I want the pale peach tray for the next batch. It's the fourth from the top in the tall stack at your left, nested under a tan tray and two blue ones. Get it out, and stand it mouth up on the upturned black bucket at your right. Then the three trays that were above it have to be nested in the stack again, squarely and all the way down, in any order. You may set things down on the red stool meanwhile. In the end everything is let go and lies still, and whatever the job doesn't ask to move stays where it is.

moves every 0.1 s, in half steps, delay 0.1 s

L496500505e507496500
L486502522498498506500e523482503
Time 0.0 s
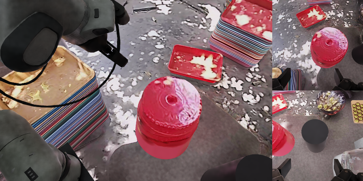C557 R588616234536588532567500425088e466569146 L485614354537587532567499426088e388566241

L471504548498496513500e550460507
L454508573495496519500e577440518
L438510591493494522500e595432530
L418516601487494523500e606430545
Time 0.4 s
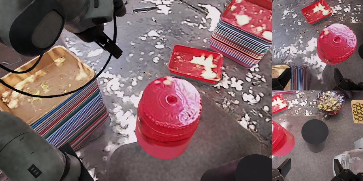C557 R588616234536588532567500425088e466569146 L476616367526592531570505429088e399558245

L404524610485494524500e611428569
L387536615480496523500e607434594
L369548614477496520500e596444615
L352556606475496516500e578456635
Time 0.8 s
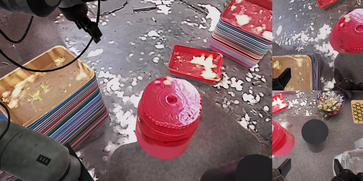C557 R588616234536588532567500425088e466569146 L451623390509598519572507431088e418546262

L341566593473498512500e556472645
L335576575472498507500e529488650
L334584560472498501500e504502651
L337586542472498497500e480514638
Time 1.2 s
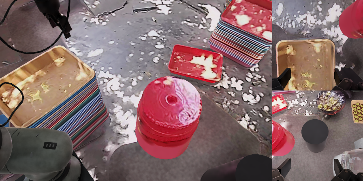C557 R588616234536588532567500425088e466569146 L412642407503600497574496433088e425542293

L351582525476500495500e467524620
L369576511482500491500e459528597
L394564500486498492500e458526571
L424548495490498493500e463522549
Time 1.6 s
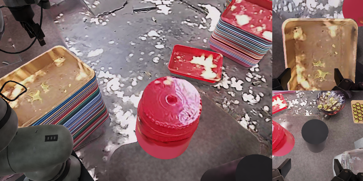C557 R588616234536588532567500425088e466569146 L387657408508599485574484435088e420546310

L460526500494502495500e478514529
L490508500e493506512
hold
hold
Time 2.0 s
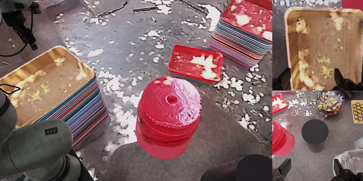C557 R588616234536588532567500425088e466569146 L382660408510598483573481435088e416548316

hold
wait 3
L485516504500498500460
L467530507498498499460
L453542512497498498460
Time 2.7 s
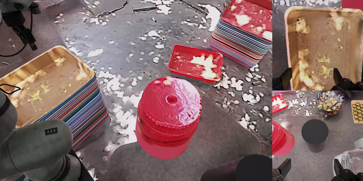C557 R588616234536588532567500425088e466569146 L379662408510598482574480435075e414549317

L455540516498500496464
L459534514500500497474
L459536511498498499483
L459538511498498499492
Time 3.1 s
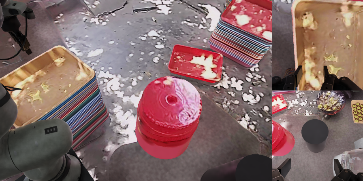C557 R588616234536588532567500425088e466569146 L370670410512597481574478436039e410554324

L459540514497500498500
L458536513
L456536512498500496500
L463538509
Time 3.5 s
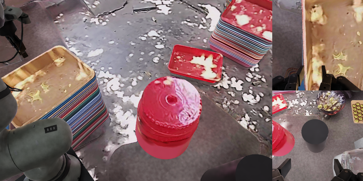C557 R588616234536588532567500425088e466569146 L362678412514597479574476437039e405559331

L466540509498498496500
L479544504
L490548500
L502548494
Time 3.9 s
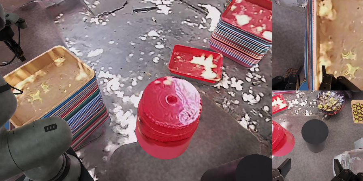C557 R588616234536588532567500425088e466569146 L357687412516596478574474438039e401564335

L505542494
L505536496
L503520500
L503518500
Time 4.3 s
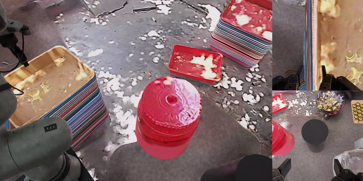C557 R588616234536588532567500425088e466569146 L358693411516596478574474438039e401566336

L501516498
L502520497
L503520500
L503516500
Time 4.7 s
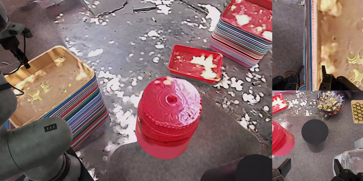C557 R588616234536588532567500425088e466569146 L359697410516596478574474438039e400567337

L503516500
L503516500
L502512501
L500506503
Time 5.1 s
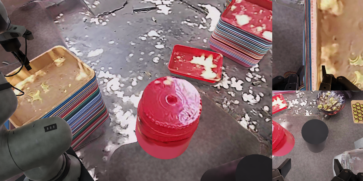C557 R588616234536588532567500425088e466569146 L359699409516596478574474438039e400567337

hold
hold
hold
L500502500500500500460
L498500499500500500460
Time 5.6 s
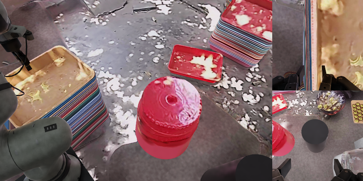C557 R588616234536588532567500425088e466569146 L359699410516596478574474438036e400567337

L500500500500500500464
L500500500500500500473
L499500502502500501483
L500502500500500500486
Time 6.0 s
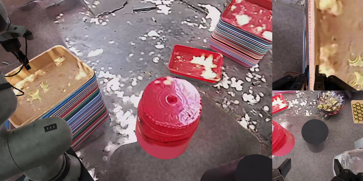C557 R588616234536588532567500425088e466569146 L359699410516596478574474438014e400567337

L501484498500500503486
L504466498502500504486
L507442498507500510490
L508428496512502514490
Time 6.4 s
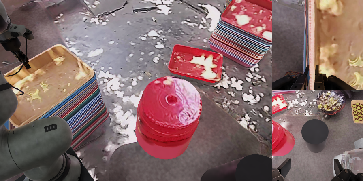C557 R588616234536588532567500425088e466569146 L359694410512597481574478437014e402564334

L506434495514502515490
L502444497510502513490
L489460504506500509490
L479468514504500508490
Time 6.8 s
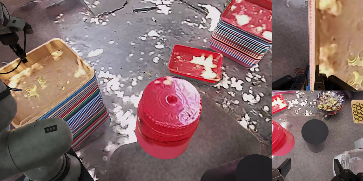C557 R588616234536588532567500425088e466569146 L360684411503599489575490435015e407557328

L479484514
L483494512502500504490
L487498510
L486494509
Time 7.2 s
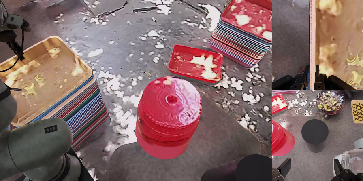C557 R588616234536588532567500425088e466569146 L357683413501600491575493435014e407557328

L488496509502500501490
L491502506502500501490
L495502504
L496500502
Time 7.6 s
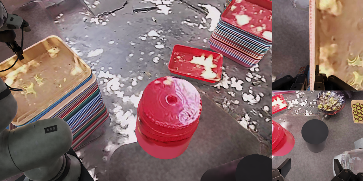C557 R588616234536588532567500425088e466569146 L356684414501600491576494435014e406557329

L496500502
L496500502
L496500502
L496500502
L496500502
L496500502
L496500502
L496500502
L496500502
L496500502
L496500502
L496500502502500501534
L496500502500500500534
L497504500497500498534
L504504495492500494525
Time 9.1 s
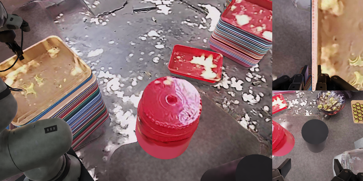C557 R588616234536588532567500425088e466569146 L355684414501600491575494435032e405558330

L508510496488500486516
L508512493486498482508
L505514496486498482500
L503506500492500491500
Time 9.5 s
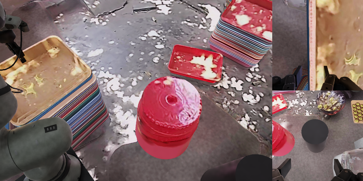C557 R588616234536588532567500425088e466569146 L356687413511598483575481436048e403562333

L508504499492500491500
L509506494488498489500
L506510495486498485500
L504508498490498487500
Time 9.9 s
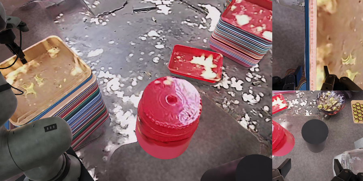C557 R588616234536588532567500425088e466569146 L357689412518595476573471439048e400566336

L506500499495500494500
L504496501
L504496501
L502496497
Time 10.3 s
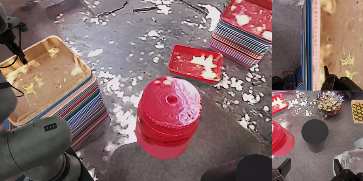C557 R588616234536588532567500425088e466569146 L357690412521594474572467439048e398569338

L502496497
L502496497
L501496498
hold
hold
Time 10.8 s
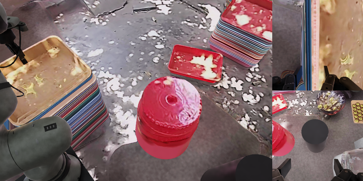C557 R588616234536588532567500425088e466569146 L357689412521594474572467439048e399569338

hold
L502500501500500500460
L502500501500500500460
L502500501500500500460
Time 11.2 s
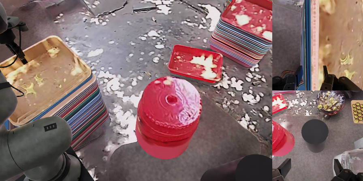C557 R588616234536588532567500425088e466569146 L358689412521594474572467439036e399569338

L500500500500500500464
L498500499500500500474
L497500500500500500475
L497486500500500500475
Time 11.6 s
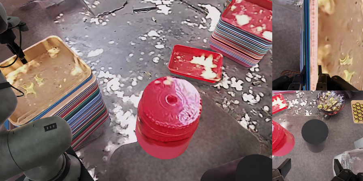C557 R588616234536588532567500425088e466569146 L358689412521594473572467439025e399568338

L497470500500500500475
L503430500496500495490
L514398495492498491490
L526386492488498486474
L535392494489498484474
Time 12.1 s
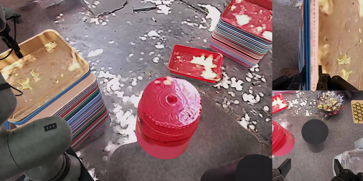C557 R588616234536588532567500425088e466569146 L359673412524592470572463441026e399566336

L525440497493500490474
L510476497
L504500495
L505498496
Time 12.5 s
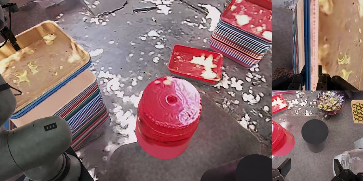C557 R588616234536588532567500425088e466569146 L361667411528591468570458442026e400565335

L507490498
L505490496
L505492496
L503496500
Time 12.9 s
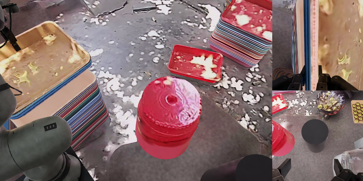C557 R588616234536588532567500425088e466569146 L362666411528590468570458442026e400565335

hold
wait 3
L517502508e505502504
L564512531502502497490e520500510
L635524557504504495490e541498519
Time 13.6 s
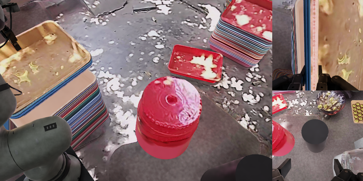C557 R588616234536588532567500425088e466569146 L366666413529590468569457442026e403565336

L704538575506504492490e565496524
L754544569504502491490e581494522
L788544548504500488490e594492516
L808544518501500488490e601490506
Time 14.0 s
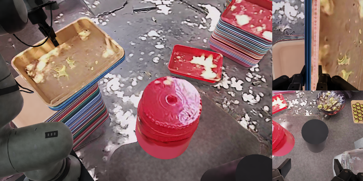C557 R588616234536588532567500425088e466569146 L417674427535589469563454438026e417565340

L817542482498498489490e605490497
L807542447494496491490e602490487
L781538417493496492490e597490478
L747536399492494494490e587490471
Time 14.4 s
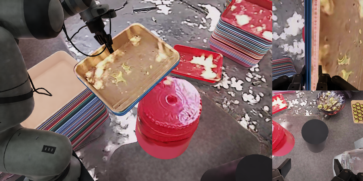C557 R588616234536588532567500425088e466569146 L482683418541585466560447440026e438563339

L703530391491492496490e575492467
L656526397491492498490e559492469
L603518420494494501490e542494474
L554508456e522496484
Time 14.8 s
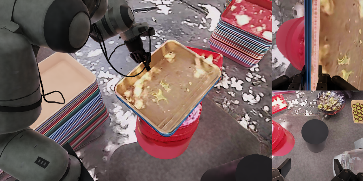C557 R588616234536588532567500425088e466569146 L518689396543582462561442446026e451562334

L516500489e505496494
L495498504
L494498505
hold
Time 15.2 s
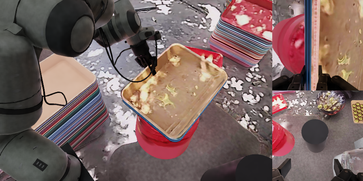C557 R588616234536588532567500425088e466569146 L520689394543582462561443446026e453562332

hold
hold
hold
hold
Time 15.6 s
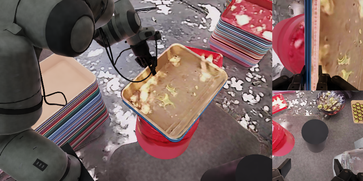C557 R588616234536588532567500425088e466569146 L520689394543582462562443446026e453562333

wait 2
L502520501
L502538501
L502554501
L503548502
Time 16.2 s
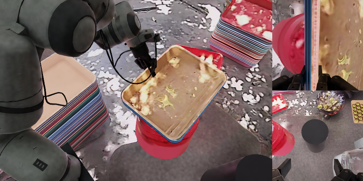C557 R588616234536588532567500425088e466569146 L520696394543582462562443446026e454564334

L505526504
L505518504498500499490
L503520502
L500524503
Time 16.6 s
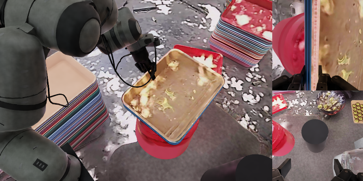C557 R588616234536588532567500425088e466569146 L520700394544582462562442447026e455567337

L500520503
L503514502
L504508501
L502512501
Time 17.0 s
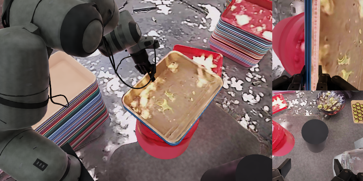C557 R588616234536588532567500425088e466569146 L521703394544582462562442447026e456569338

L500514503
L500514503
L502512501
L500508500
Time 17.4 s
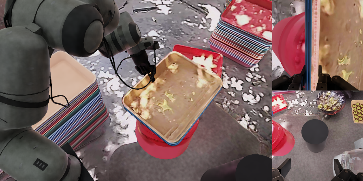C557 R588616234536588532567500425088e466569146 L521705395544581462562442447026e456570339

L500506500
L500506500
L500506500
L500506500
L500506500
L500506500
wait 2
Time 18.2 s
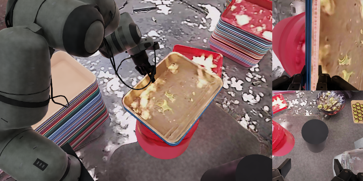C557 R588616234536588532567500425088e466569146 L521706395544581462562442447025e456570339

hold
hold
L500500500499500502528
L499498502499500502528
L498492503500500500528
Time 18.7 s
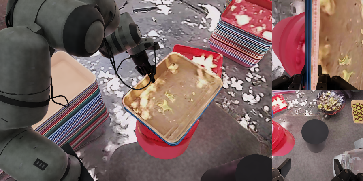C557 R588616234536588532567500425088e466569146 L521705394544581461562442447032e456570339

L491492506502500501520
L478466513502500504511
L467442520
L470420520507500508500
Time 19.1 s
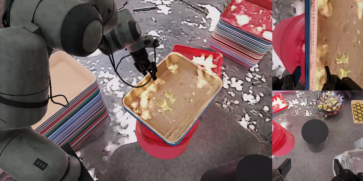C557 R588616234536588532567500425088e466569146 L519698397543582462562443446053e455567337

L478422513509500512500
L490426503514500515500
L492424501514500515500
L487458500507500510500
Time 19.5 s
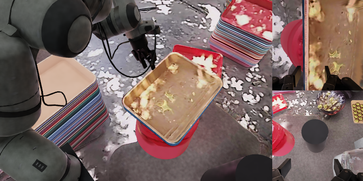C557 R588616234536588532567500425088e466569146 L516680400536588469566453442053e452559329

L490494500
L494518501
L499508504
hold
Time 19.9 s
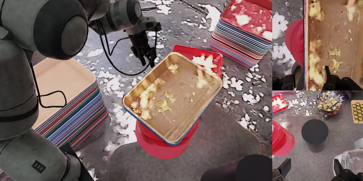C557 R588616234536588532567500425088e466569146 L515679399534589469567454442053e451557327

hold
L497504500
hold
hold
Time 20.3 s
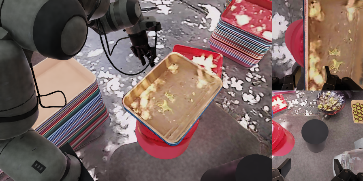C557 R588616234536588532567500425088e466569146 L515680399534589469567454442053e451557327

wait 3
L488500509e496500502
L453500532504500501500e484500508
L397500563506500502500e467500517
L343498584508500503500e448502526
L301496590509502504500e434502528
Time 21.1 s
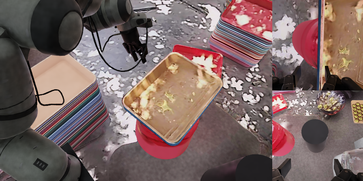C557 R588616234536588532567500425088e466569146 L490680413533591475568459440053e443557330

L268496585510502507500e425504526
L241496567507502510500e416504522
L222496545506502509500e411506515
L217494519504502511500e410504507
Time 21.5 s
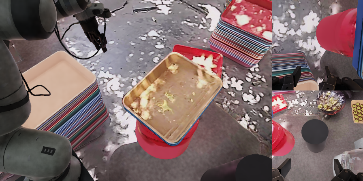C557 R588616234536588532567500425088e466569146 L442679425527594480570466437053e429557333

L223494491502502511500e411504498
L244490467500500510500e417504490
L278490452498500509500e428504486
L316492445497500508500e441502482
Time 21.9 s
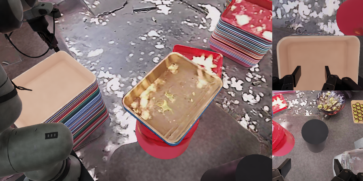C557 R588616234536588532567500425088e466569146 L382677418520596481573473437053e411558331

L369494454498502506500e457502487
L426496472e475502493
L476498489e491502498
hold
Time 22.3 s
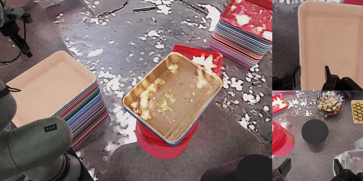C557 R588616234536588532567500425088e466569146 L368677413518596481573473437053e406558329

hold
hold
hold
hold
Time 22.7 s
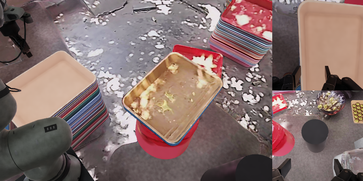C557 R588616234536588532567500425088e466569146 L368677413518596480573474437053e406558329

hold
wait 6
L486520499499498502487
L474540498499498502487
L464556498500500500490
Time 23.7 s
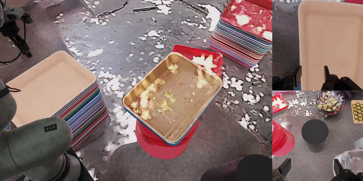C557 R588616234536588532567500425088e466569146 L365682412517596480574473438040e404560331

L464554501
L467546500
L470546500
L484532501
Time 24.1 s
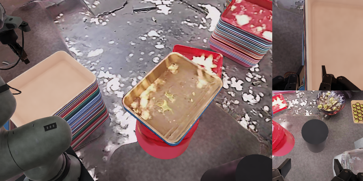C557 R588616234536588532567500425088e466569146 L359691411518596480573473437039e400564334

L490530500
L496528499
L492536497
L495532496
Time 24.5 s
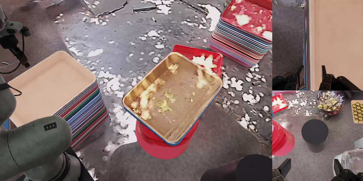C557 R588616234536588532567500425088e466569146 L358696410518596479573473437039e399567336

L500522497
L504518498
L503520500
L503518500
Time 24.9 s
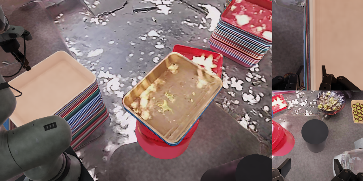C557 R588616234536588532567500425088e466569146 L358700410518596479573473437039e398568337

L501516498
L501516498
L502512501
L500506503
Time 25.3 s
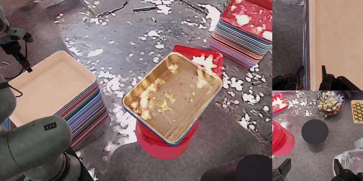C557 R588616234536588532567500425088e466569146 L358702409517596479573473437039e398569338

hold
hold
hold
hold
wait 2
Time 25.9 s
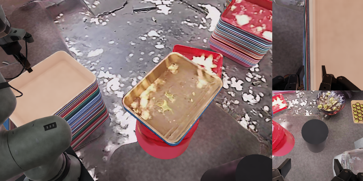C557 R588616234536588532567500425088e466569146 L359702409518596480573473437039e398569338

hold
L500502500500500500460
L502500501500500500460
L502500501500500500463
L500500500500500500473
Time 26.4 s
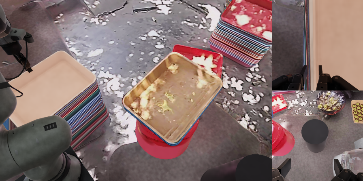C557 R588616234536588532567500425088e466569146 L359703410518596480573474437017e398569338

L498500499500498500482
L500500497498500499490
L502482497500500500490
L504464495502500504490
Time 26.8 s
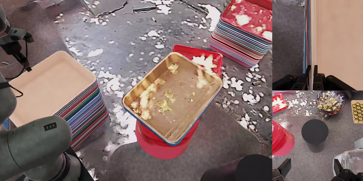C557 R588616234536588532567500425088e466569146 L359701410517596480573474437010e399566336

L505442496507500510490
L506434495514500515490
L504444498514500515490
L500450497512500514490
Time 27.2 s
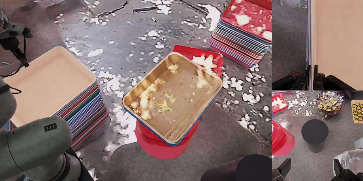C557 R588616234536588532567500425088e466569146 L359691410510599488575485436010e403561331

L488466509507500510490
L482474517507500508490
L481492515
L485498514
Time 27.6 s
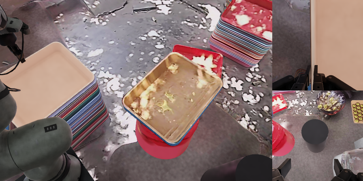C557 R588616234536588532567500425088e466569146 L357686412504600492575492435010e405557328

L487502510500500503490
L487500510
L490504507502500504490
L492508507
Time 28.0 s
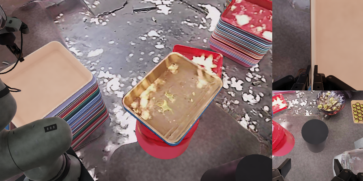C557 R588616234536588532567500425088e466569146 L355687413503600492575492435010e405558329

L494506505
L496500505
L498498503
L498498503
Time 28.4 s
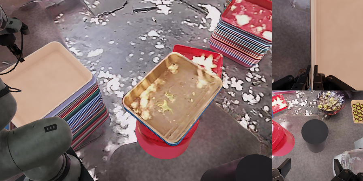C557 R588616234536588532567500425088e466569146 L355688414503600492575493435010e404559330

L498498503
L498498503
L498498503
hold
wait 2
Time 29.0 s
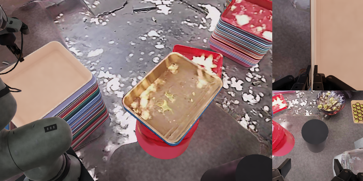C557 R588616234536588532567500425088e466569146 L354687414502600493575494435009e404559330

hold
L500502500500500500527
L500502500500500500527
L501504498498500496527
L502508497495500494518
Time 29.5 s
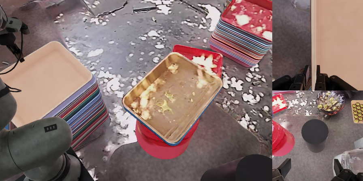C557 R588616234536588532567500425088e466569146 L354688414503600492575493435028e404560330

L505514496490500487509
L505518496488498483500
L507518498488498483500
L503508500493500490500
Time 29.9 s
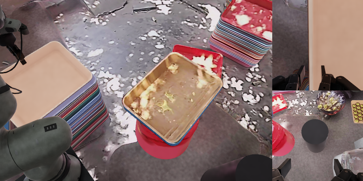C557 R588616234536588532567500425088e466569146 L355691413512598484575481437037e401563334

L506506499493500490500
L508508499491500488500
L505516496489500484500
L506514499491500486500
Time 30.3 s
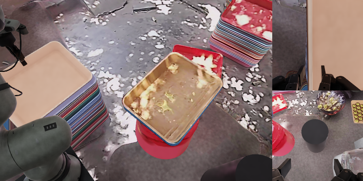C557 R588616234536588532567500425088e466569146 L356693412519596478573472438037e398567337

L504504501496500492500
hold
L506498499
L504500498
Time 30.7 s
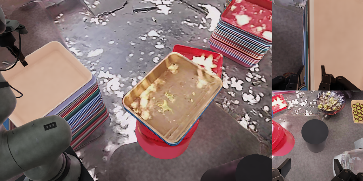C557 R588616234536588532567500425088e466569146 L356694412522595476572468439037e397570339

hold
hold
hold
hold
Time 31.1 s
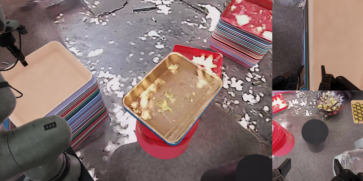C557 R588616234536588532567500425088e466569146 L356694412522595476572468439037e397570338

hold
L502500501500500500463
L502500501500500500463
L500500500500500500466
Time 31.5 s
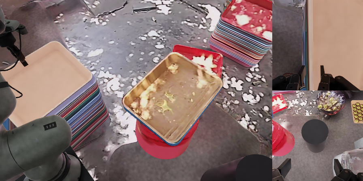C557 R588616234536588532567500425088e466569146 L356694412522595476572468438024e397570338

L500500500500498500476
L498500499500498500485
L501500498498500499488
L500484500500500500488
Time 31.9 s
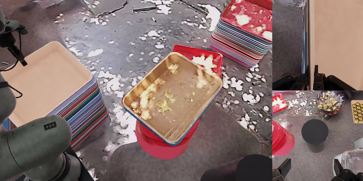C557 R588616234536588532567500425088e466569146 L356694412522595477572468439011e397570338

L500470500500500500488
L501440498495500496490
L505426496492500491490
L510426497486500485490
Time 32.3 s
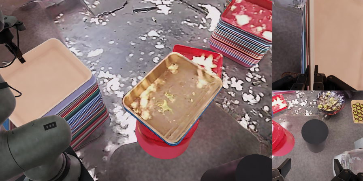C557 R588616234536588532567500425088e466569146 L357682412526593473571463440011e397569337

L514436498483498482490
L527442498485500484490
L535438504490500487490
L550430497495500494490
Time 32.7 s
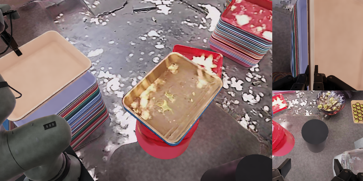C557 R588616234536588532567500425088e466569146 L362672412534588466567452443011e397569337

L553426493
L558426494
L559426492
L558428494
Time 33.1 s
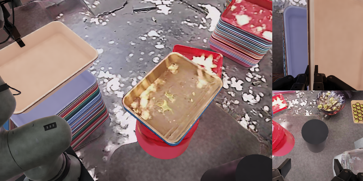C557 R588616234536588532567500425088e466569146 L373656411535587465567451444011e402563333

L558430494
L559428492
L558428494
L534458495
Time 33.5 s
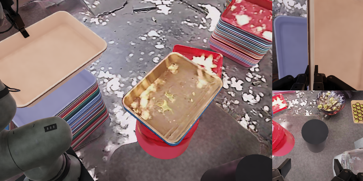C557 R588616234536588532567500425088e466569146 L385641410535587465567451444011e407557328

L510488497
L494508498
L497502500
L502496501
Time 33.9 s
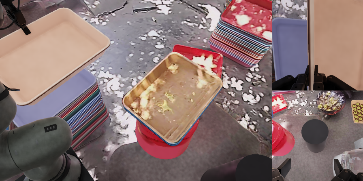C557 R588616234536588532567500425088e466569146 L386640410535587465567451444011e408556327

hold
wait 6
L508500503e500502503
L529506515e508502506
L563514533503502500490e519502512
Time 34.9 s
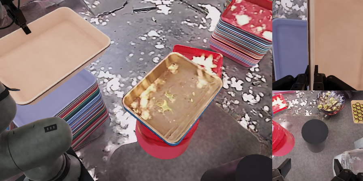C557 R588616234536588532567500425088e466569146 L388640410535587465567450444011e409556328

L600522551504504501490e529504517
L631528559507506500490e539502517
L659532558507506500490e548502519
L687536554508504499490e558502516
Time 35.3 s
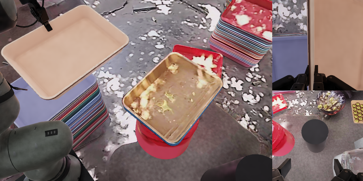C557 R588616234536588532567500425088e466569146 L415645422534588467564453439011e417557331

L715538545507504498490e566504515
L737538529507504498490e572504512
L755540508507504498490e578504506
L769542483506502495490e585504497
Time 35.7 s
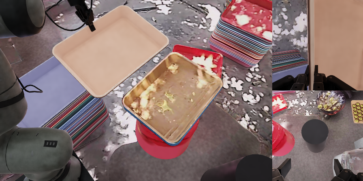C557 R588616234536588532567500425088e466569146 L464653428535589470560454435011e431558333

L775540455505500494490e588504489
L775542425502500494490e590506483
L769540398e589506472
L755540369499498494490e588506464
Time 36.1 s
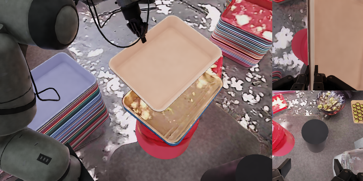C557 R588616234536588532567500425088e466569146 L523661412538588470558453433011e450559330

L737538346499496494490e583504453
L715538326498494496490e580504445
L690538313497494498490e573506440
L665536306496496499490e566506437
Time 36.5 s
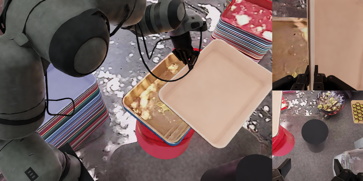C557 R588616234536588532567500425088e466569146 L570669375541586469558449436011e466560319

L635536306496494499490e557506435
L608532311497494500490e546504432
L585528318497494500490e539502432
L561528333499494502490e531504436
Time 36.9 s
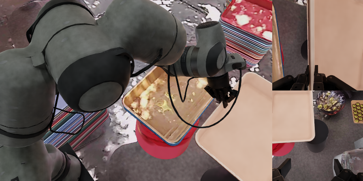C557 R588616234536588532567500425088e466569146 L594677333541585466560447440011e477562306

L546524357499494502490e525504444
L529520379e516502452
L520514405499496502490e512502461
L512510434e506500472
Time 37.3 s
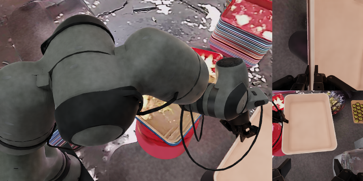C557 R588616234536588532567500425088e466569146 L602681304541585466563447443011e482562296

L507506465e503500482
L503500492e500500493
L500498503
L500496503
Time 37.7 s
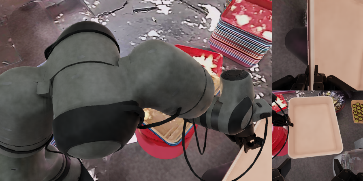C557 R588616234536588532567500425088e466569146 L602682301541585467563447443011e482563293

hold
hold
hold
hold
hold
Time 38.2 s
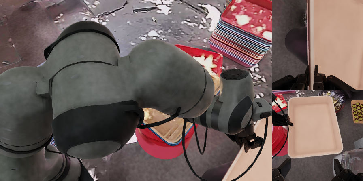C557 R588616234536588532567500425088e466569146 L602682301541585467563447443011e482563293

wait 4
L500520500498500499490
L500538500497500498490
L502552501
L504550501498500496490
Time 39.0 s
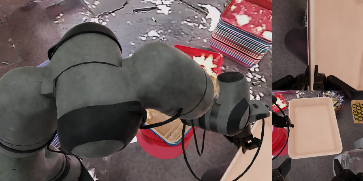C557 R588616234536588532567500425088e466569146 L601688301542584466563446444011e484565294

L507542500
L504540501496500495490
L504528501
L506520499
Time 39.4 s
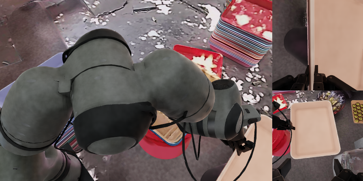C557 R588616234536588532567500425088e466569146 L601696301544583465561444444011e488569296

L504518498
L503522500
L504520501
L506514502
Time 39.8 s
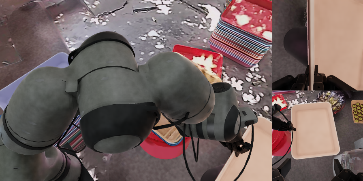C557 R588616234536588532567500425088e466569146 L601700301544583465561444444011e489571297

L506508499
L503510500
L503512500
L503514500
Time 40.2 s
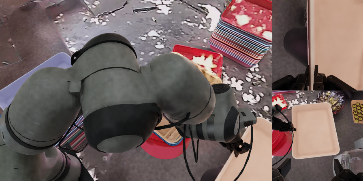C557 R588616234536588532567500425088e466569146 L601701301544583465561444444011e490572297

L504508501
L506500499
hold
hold
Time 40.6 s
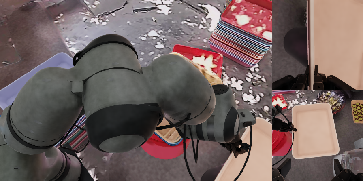C557 R588616234536588532567500425088e466569146 L602702301544583465561444444011e490572298

hold
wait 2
L500500500500500500530
L499498502500500500530
L495494504500500500529
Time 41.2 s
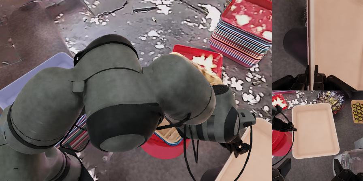C557 R588616234536588532567500425088e466569146 L602702301544582464561443445021e490572298

L489492504499500502520
L479468511500500503512
L470446520
L468428519507500508500
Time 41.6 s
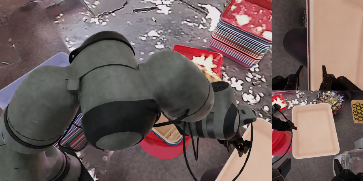C557 R588616234536588532567500425088e466569146 L600695304544582465561443445042e487568297

L474430511510500513500
L485432504512500517500
L488432503512500517500
L487462508509500512500
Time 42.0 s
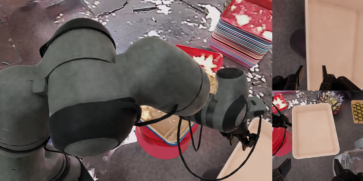C557 R588616234536588532567500425088e466569146 L597680305537588471566453441042e480561293

L492490504
L494514501
L499508502
hold
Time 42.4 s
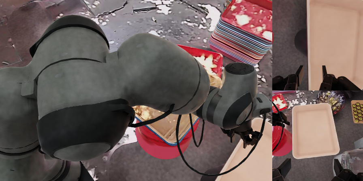C557 R588616234536588532567500425088e466569146 L597679306535589472567455440042e479559292

hold
hold
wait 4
L496500512e499500504
L485500546e495500519
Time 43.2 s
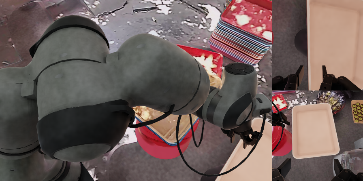C557 R588616234536588532567500425088e466569146 L596679308535590473567456440042e478559294

L469502594e491500538
L448502638496502502500e484498558
L427500666e478500569
L408496681494504501500e469500574
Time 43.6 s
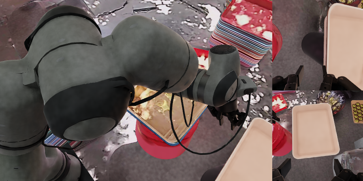C557 R588616234536588532567500425088e466569146 L586679333534590472567455440042e475559302

L386496687e458498579
L361494686494502498500e450498580
L346492677492502497500e440498575
L335490658492504494500e436500567
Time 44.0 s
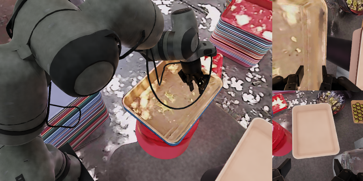C557 R588616234536588532567500425088e466569146 L558679372536588468566452442042e466559317

L333488637495502494500e434500560
L339490613495502494500e434500550
L352488586495502494500e438500538
L376488564495500494500e448500529
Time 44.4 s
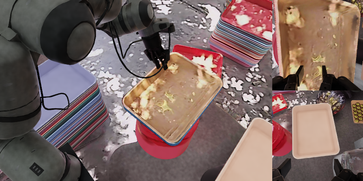C557 R588616234536588532567500425088e466569146 L523676398540585465563447443042e453558327

L407492543498500493500e461500518
L449496521e477500510
L484498505e492500504
hold
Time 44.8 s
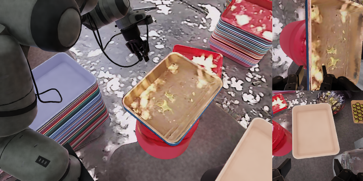C557 R588616234536588532567500425088e466569146 L510675404543583464561444444042e447558331

hold
hold
hold
hold
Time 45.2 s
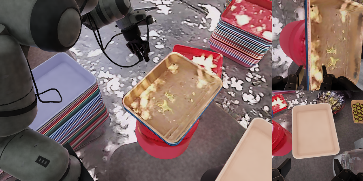C557 R588616234536588532567500425088e466569146 L510676404542583464561444444042e447559331

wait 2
L504522498500500500509
L506544495500500500509
L510562493500500500507
L512560494
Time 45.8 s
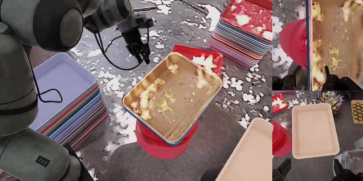C557 R588616234536588532567500425088e466569146 L511683402542583464561445444051e448560333

L513552492
L514552491
L518552489
L521550486
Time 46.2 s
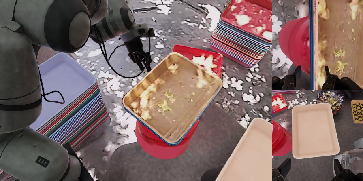C557 R588616234536588532567500425088e466569146 L514693400542583464561445444051e451564336

L522544484
L518538486
L516530489
L509516494
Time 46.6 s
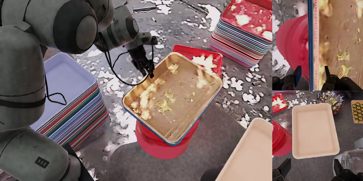C557 R588616234536588532567500425088e466569146 L517701397542583464561445444051e453567338

L508514496
L508514496
L509518494
L509516494
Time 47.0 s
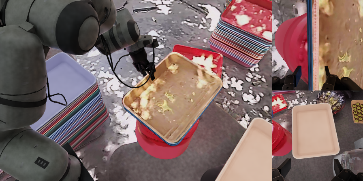C557 R588616234536588532567500425088e466569146 L519704396542583464561445444051e454568339

L508514496
L508514496
L508516496
L506510499
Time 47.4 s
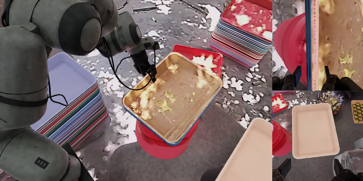C557 R588616234536588532567500425088e466569146 L520706395542583464561445444051e455569339

L502504501
hold
hold
hold
L502502501500500500460
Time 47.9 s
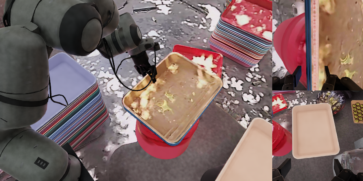C557 R588616234536588532567500425088e466569146 L520706395542583464561445444049e455570340

L503502502500500500460
L502502501500500500460
L500502500500500500462
L498500499500500500471
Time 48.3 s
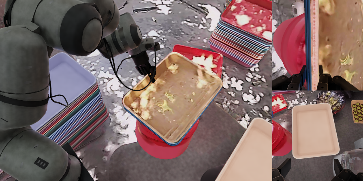C557 R588616234536588532567500425088e466569146 L521706395542583464561444444025e455570340

L496502502500500500475
L496488502500500500475
L496472502500500500475
L494444501
L498418496502500501490
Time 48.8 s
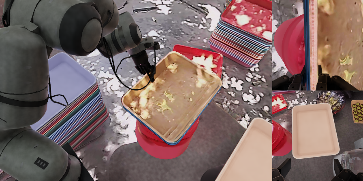C557 R588616234536588532567500425088e466569146 L519703396542584465562445443025e454567338

L493410492500500503490
L486416492502500504490
L476422495
L474422495502500501490
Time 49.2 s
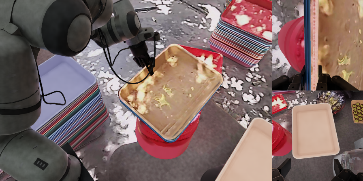C557 R588616234536588532567500425088e466569146 L516688396539586467563449441026e451560331

L488446493
L500474493
L510496493
L508492496
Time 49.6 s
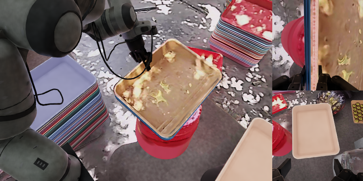C557 R588616234536588532567500425088e466569146 L513684396538587468564450441026e449556327

L510484497
L505486496
L502496497
hold
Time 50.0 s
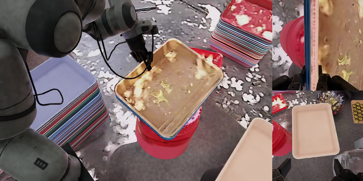C557 R588616234536588532567500425088e466569146 L514682396539586467563449441026e448556327

hold
L488500509e496502505
L455498533e486506515
L404498567502502501490e469510527
L347498595503504502490e453516539
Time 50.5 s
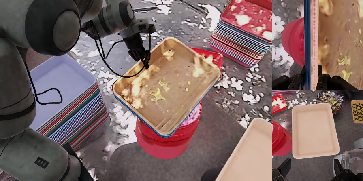C557 R588616234536588532567500425088e466569146 L501681405539587468563450441026e443558331

L303498601503504502490e437518543
L266496593502502504490e423520542
L235496575e411522538
L209494550498502506490e401524531
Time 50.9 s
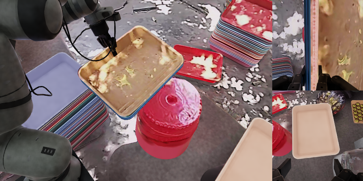C557 R588616234536588532567500425088e466569146 L457681422537588471564453440026e430561337

L200494515495502506490e396526521
L206494483495500506490e397524510
L230492456494498505490e403524499
L263492435492498504490e413522492
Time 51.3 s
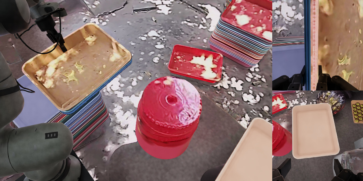C557 R588616234536588532567500425088e466569146 L395679420535589469567454442026e410565339

L306492431490500503490e429520491
L362494440492500501490e447518490
L423498462494500501490e471512495
L477498487e493504500
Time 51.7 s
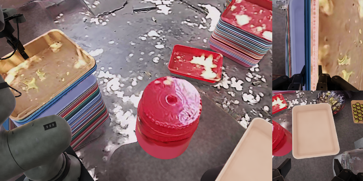C557 R588616234536588532567500425088e466569146 L363678408534588466569452445026e397568337

L506498499
L504500501
L498502496
L496502495
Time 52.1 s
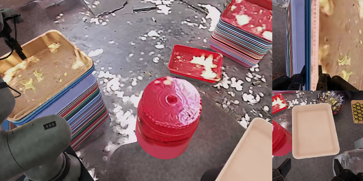C557 R588616234536588532567500425088e466569146 L363678408534588466569452445026e397569337

hold
hold
hold
hold
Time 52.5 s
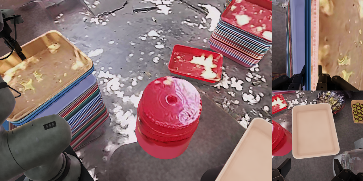C557 R588616234536588532567500425088e466569146 L363678408534588465568452445026e397569337

hold
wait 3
L498520499
L498540499
L497556498
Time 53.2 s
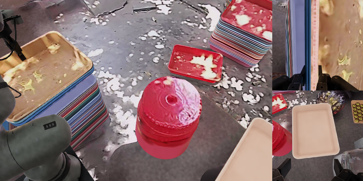C557 R588616234536588532567500425088e466569146 L363681407534587465568451446026e396570338

L498554499500498500490
L500546497
L500542497
L500528500
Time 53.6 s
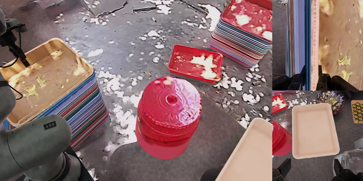C557 R588616234536588532567500425088e466569146 L363693407534587465569451446026e394574341

L501522498
L501518498500500497490
L501524498
L500524500
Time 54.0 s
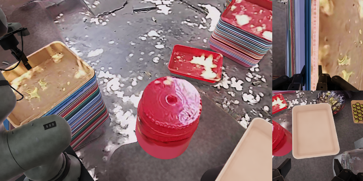C557 R588616234536588532567500425088e466569146 L363697406535587464568450447026e394576342

L500512503
L503508500
L504512498
L504518498
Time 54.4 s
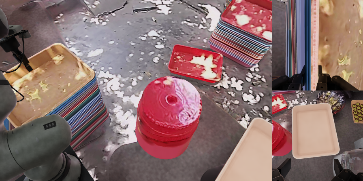C557 R588616234536588532567500425088e466569146 L363699406535587464568450447026e393577343

L503516500
L503508500
L503506500
L503504500
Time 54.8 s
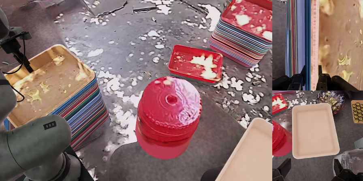C557 R588616234536588532567500425088e466569146 L363700406535587464568450447025e393578343

L503504500
L503504500
L503504500
L503504500
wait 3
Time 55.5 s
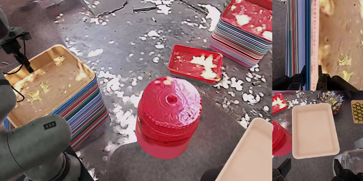C557 R588616234536588532567500425088e466569146 L363701406535587464568450446025e393578343

L500500500500500500528
L500498500498500499528
L498492503498500499528
L491488508502500501520
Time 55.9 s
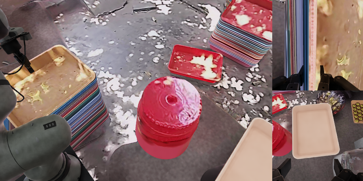C557 R588616234536588532567500425088e466569146 L363700406536586464568450447042e393578343

L484464515502500501511
L478442519
L476426522504500505500
L483430512506500509500
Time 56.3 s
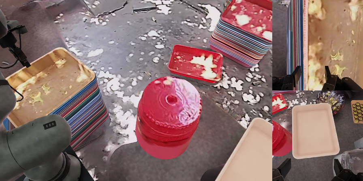C557 R588616234536588532567500425088e466569146 L360689409535587465568451446053e394574341

L491432506508502513500
L492430504508502513500
L490432503509500512500
L492432501509500512500
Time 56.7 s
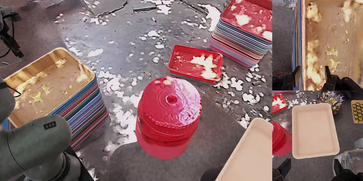C557 R588616234536588532567500425088e466569146 L360673410529591470571459443053e398567335

L492462501504500508500
L494494501
L493518502
L490512507
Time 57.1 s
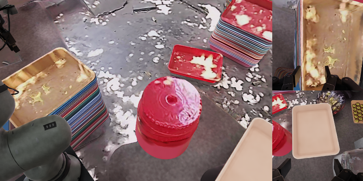C557 R588616234536588532567500425088e466569146 L360668410526592471572461443053e400563332

L492500507
L493502502
L494506501
L496504502
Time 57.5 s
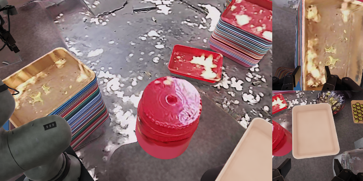C557 R588616234536588532567500425088e466569146 L359668410526592472573462443053e400563333

L498502503
hold
hold
hold
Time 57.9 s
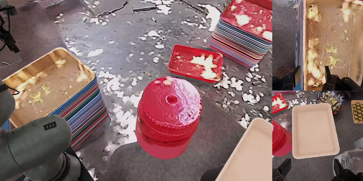C557 R588616234536588532567500425088e466569146 L359668410525593472573462442053e400563333

hold
hold
hold
hold
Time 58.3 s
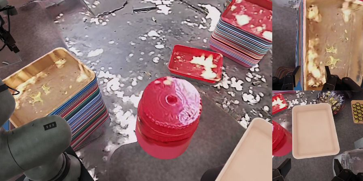C557 R588616234536588532567500425088e466569146 L358668411525593472573463442053e400563333

hold
hold
hold
hold
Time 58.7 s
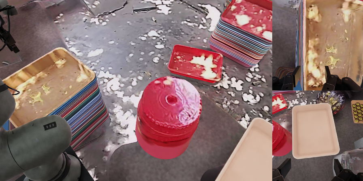C557 R588616234536588532567500425088e466569146 L358668410525593472573463442053e400563333

hold
hold
hold
hold
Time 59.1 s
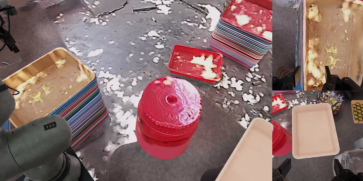C557 R588616234536588532567500425088e466569146 L358668410525593472573463442053e400563333

done
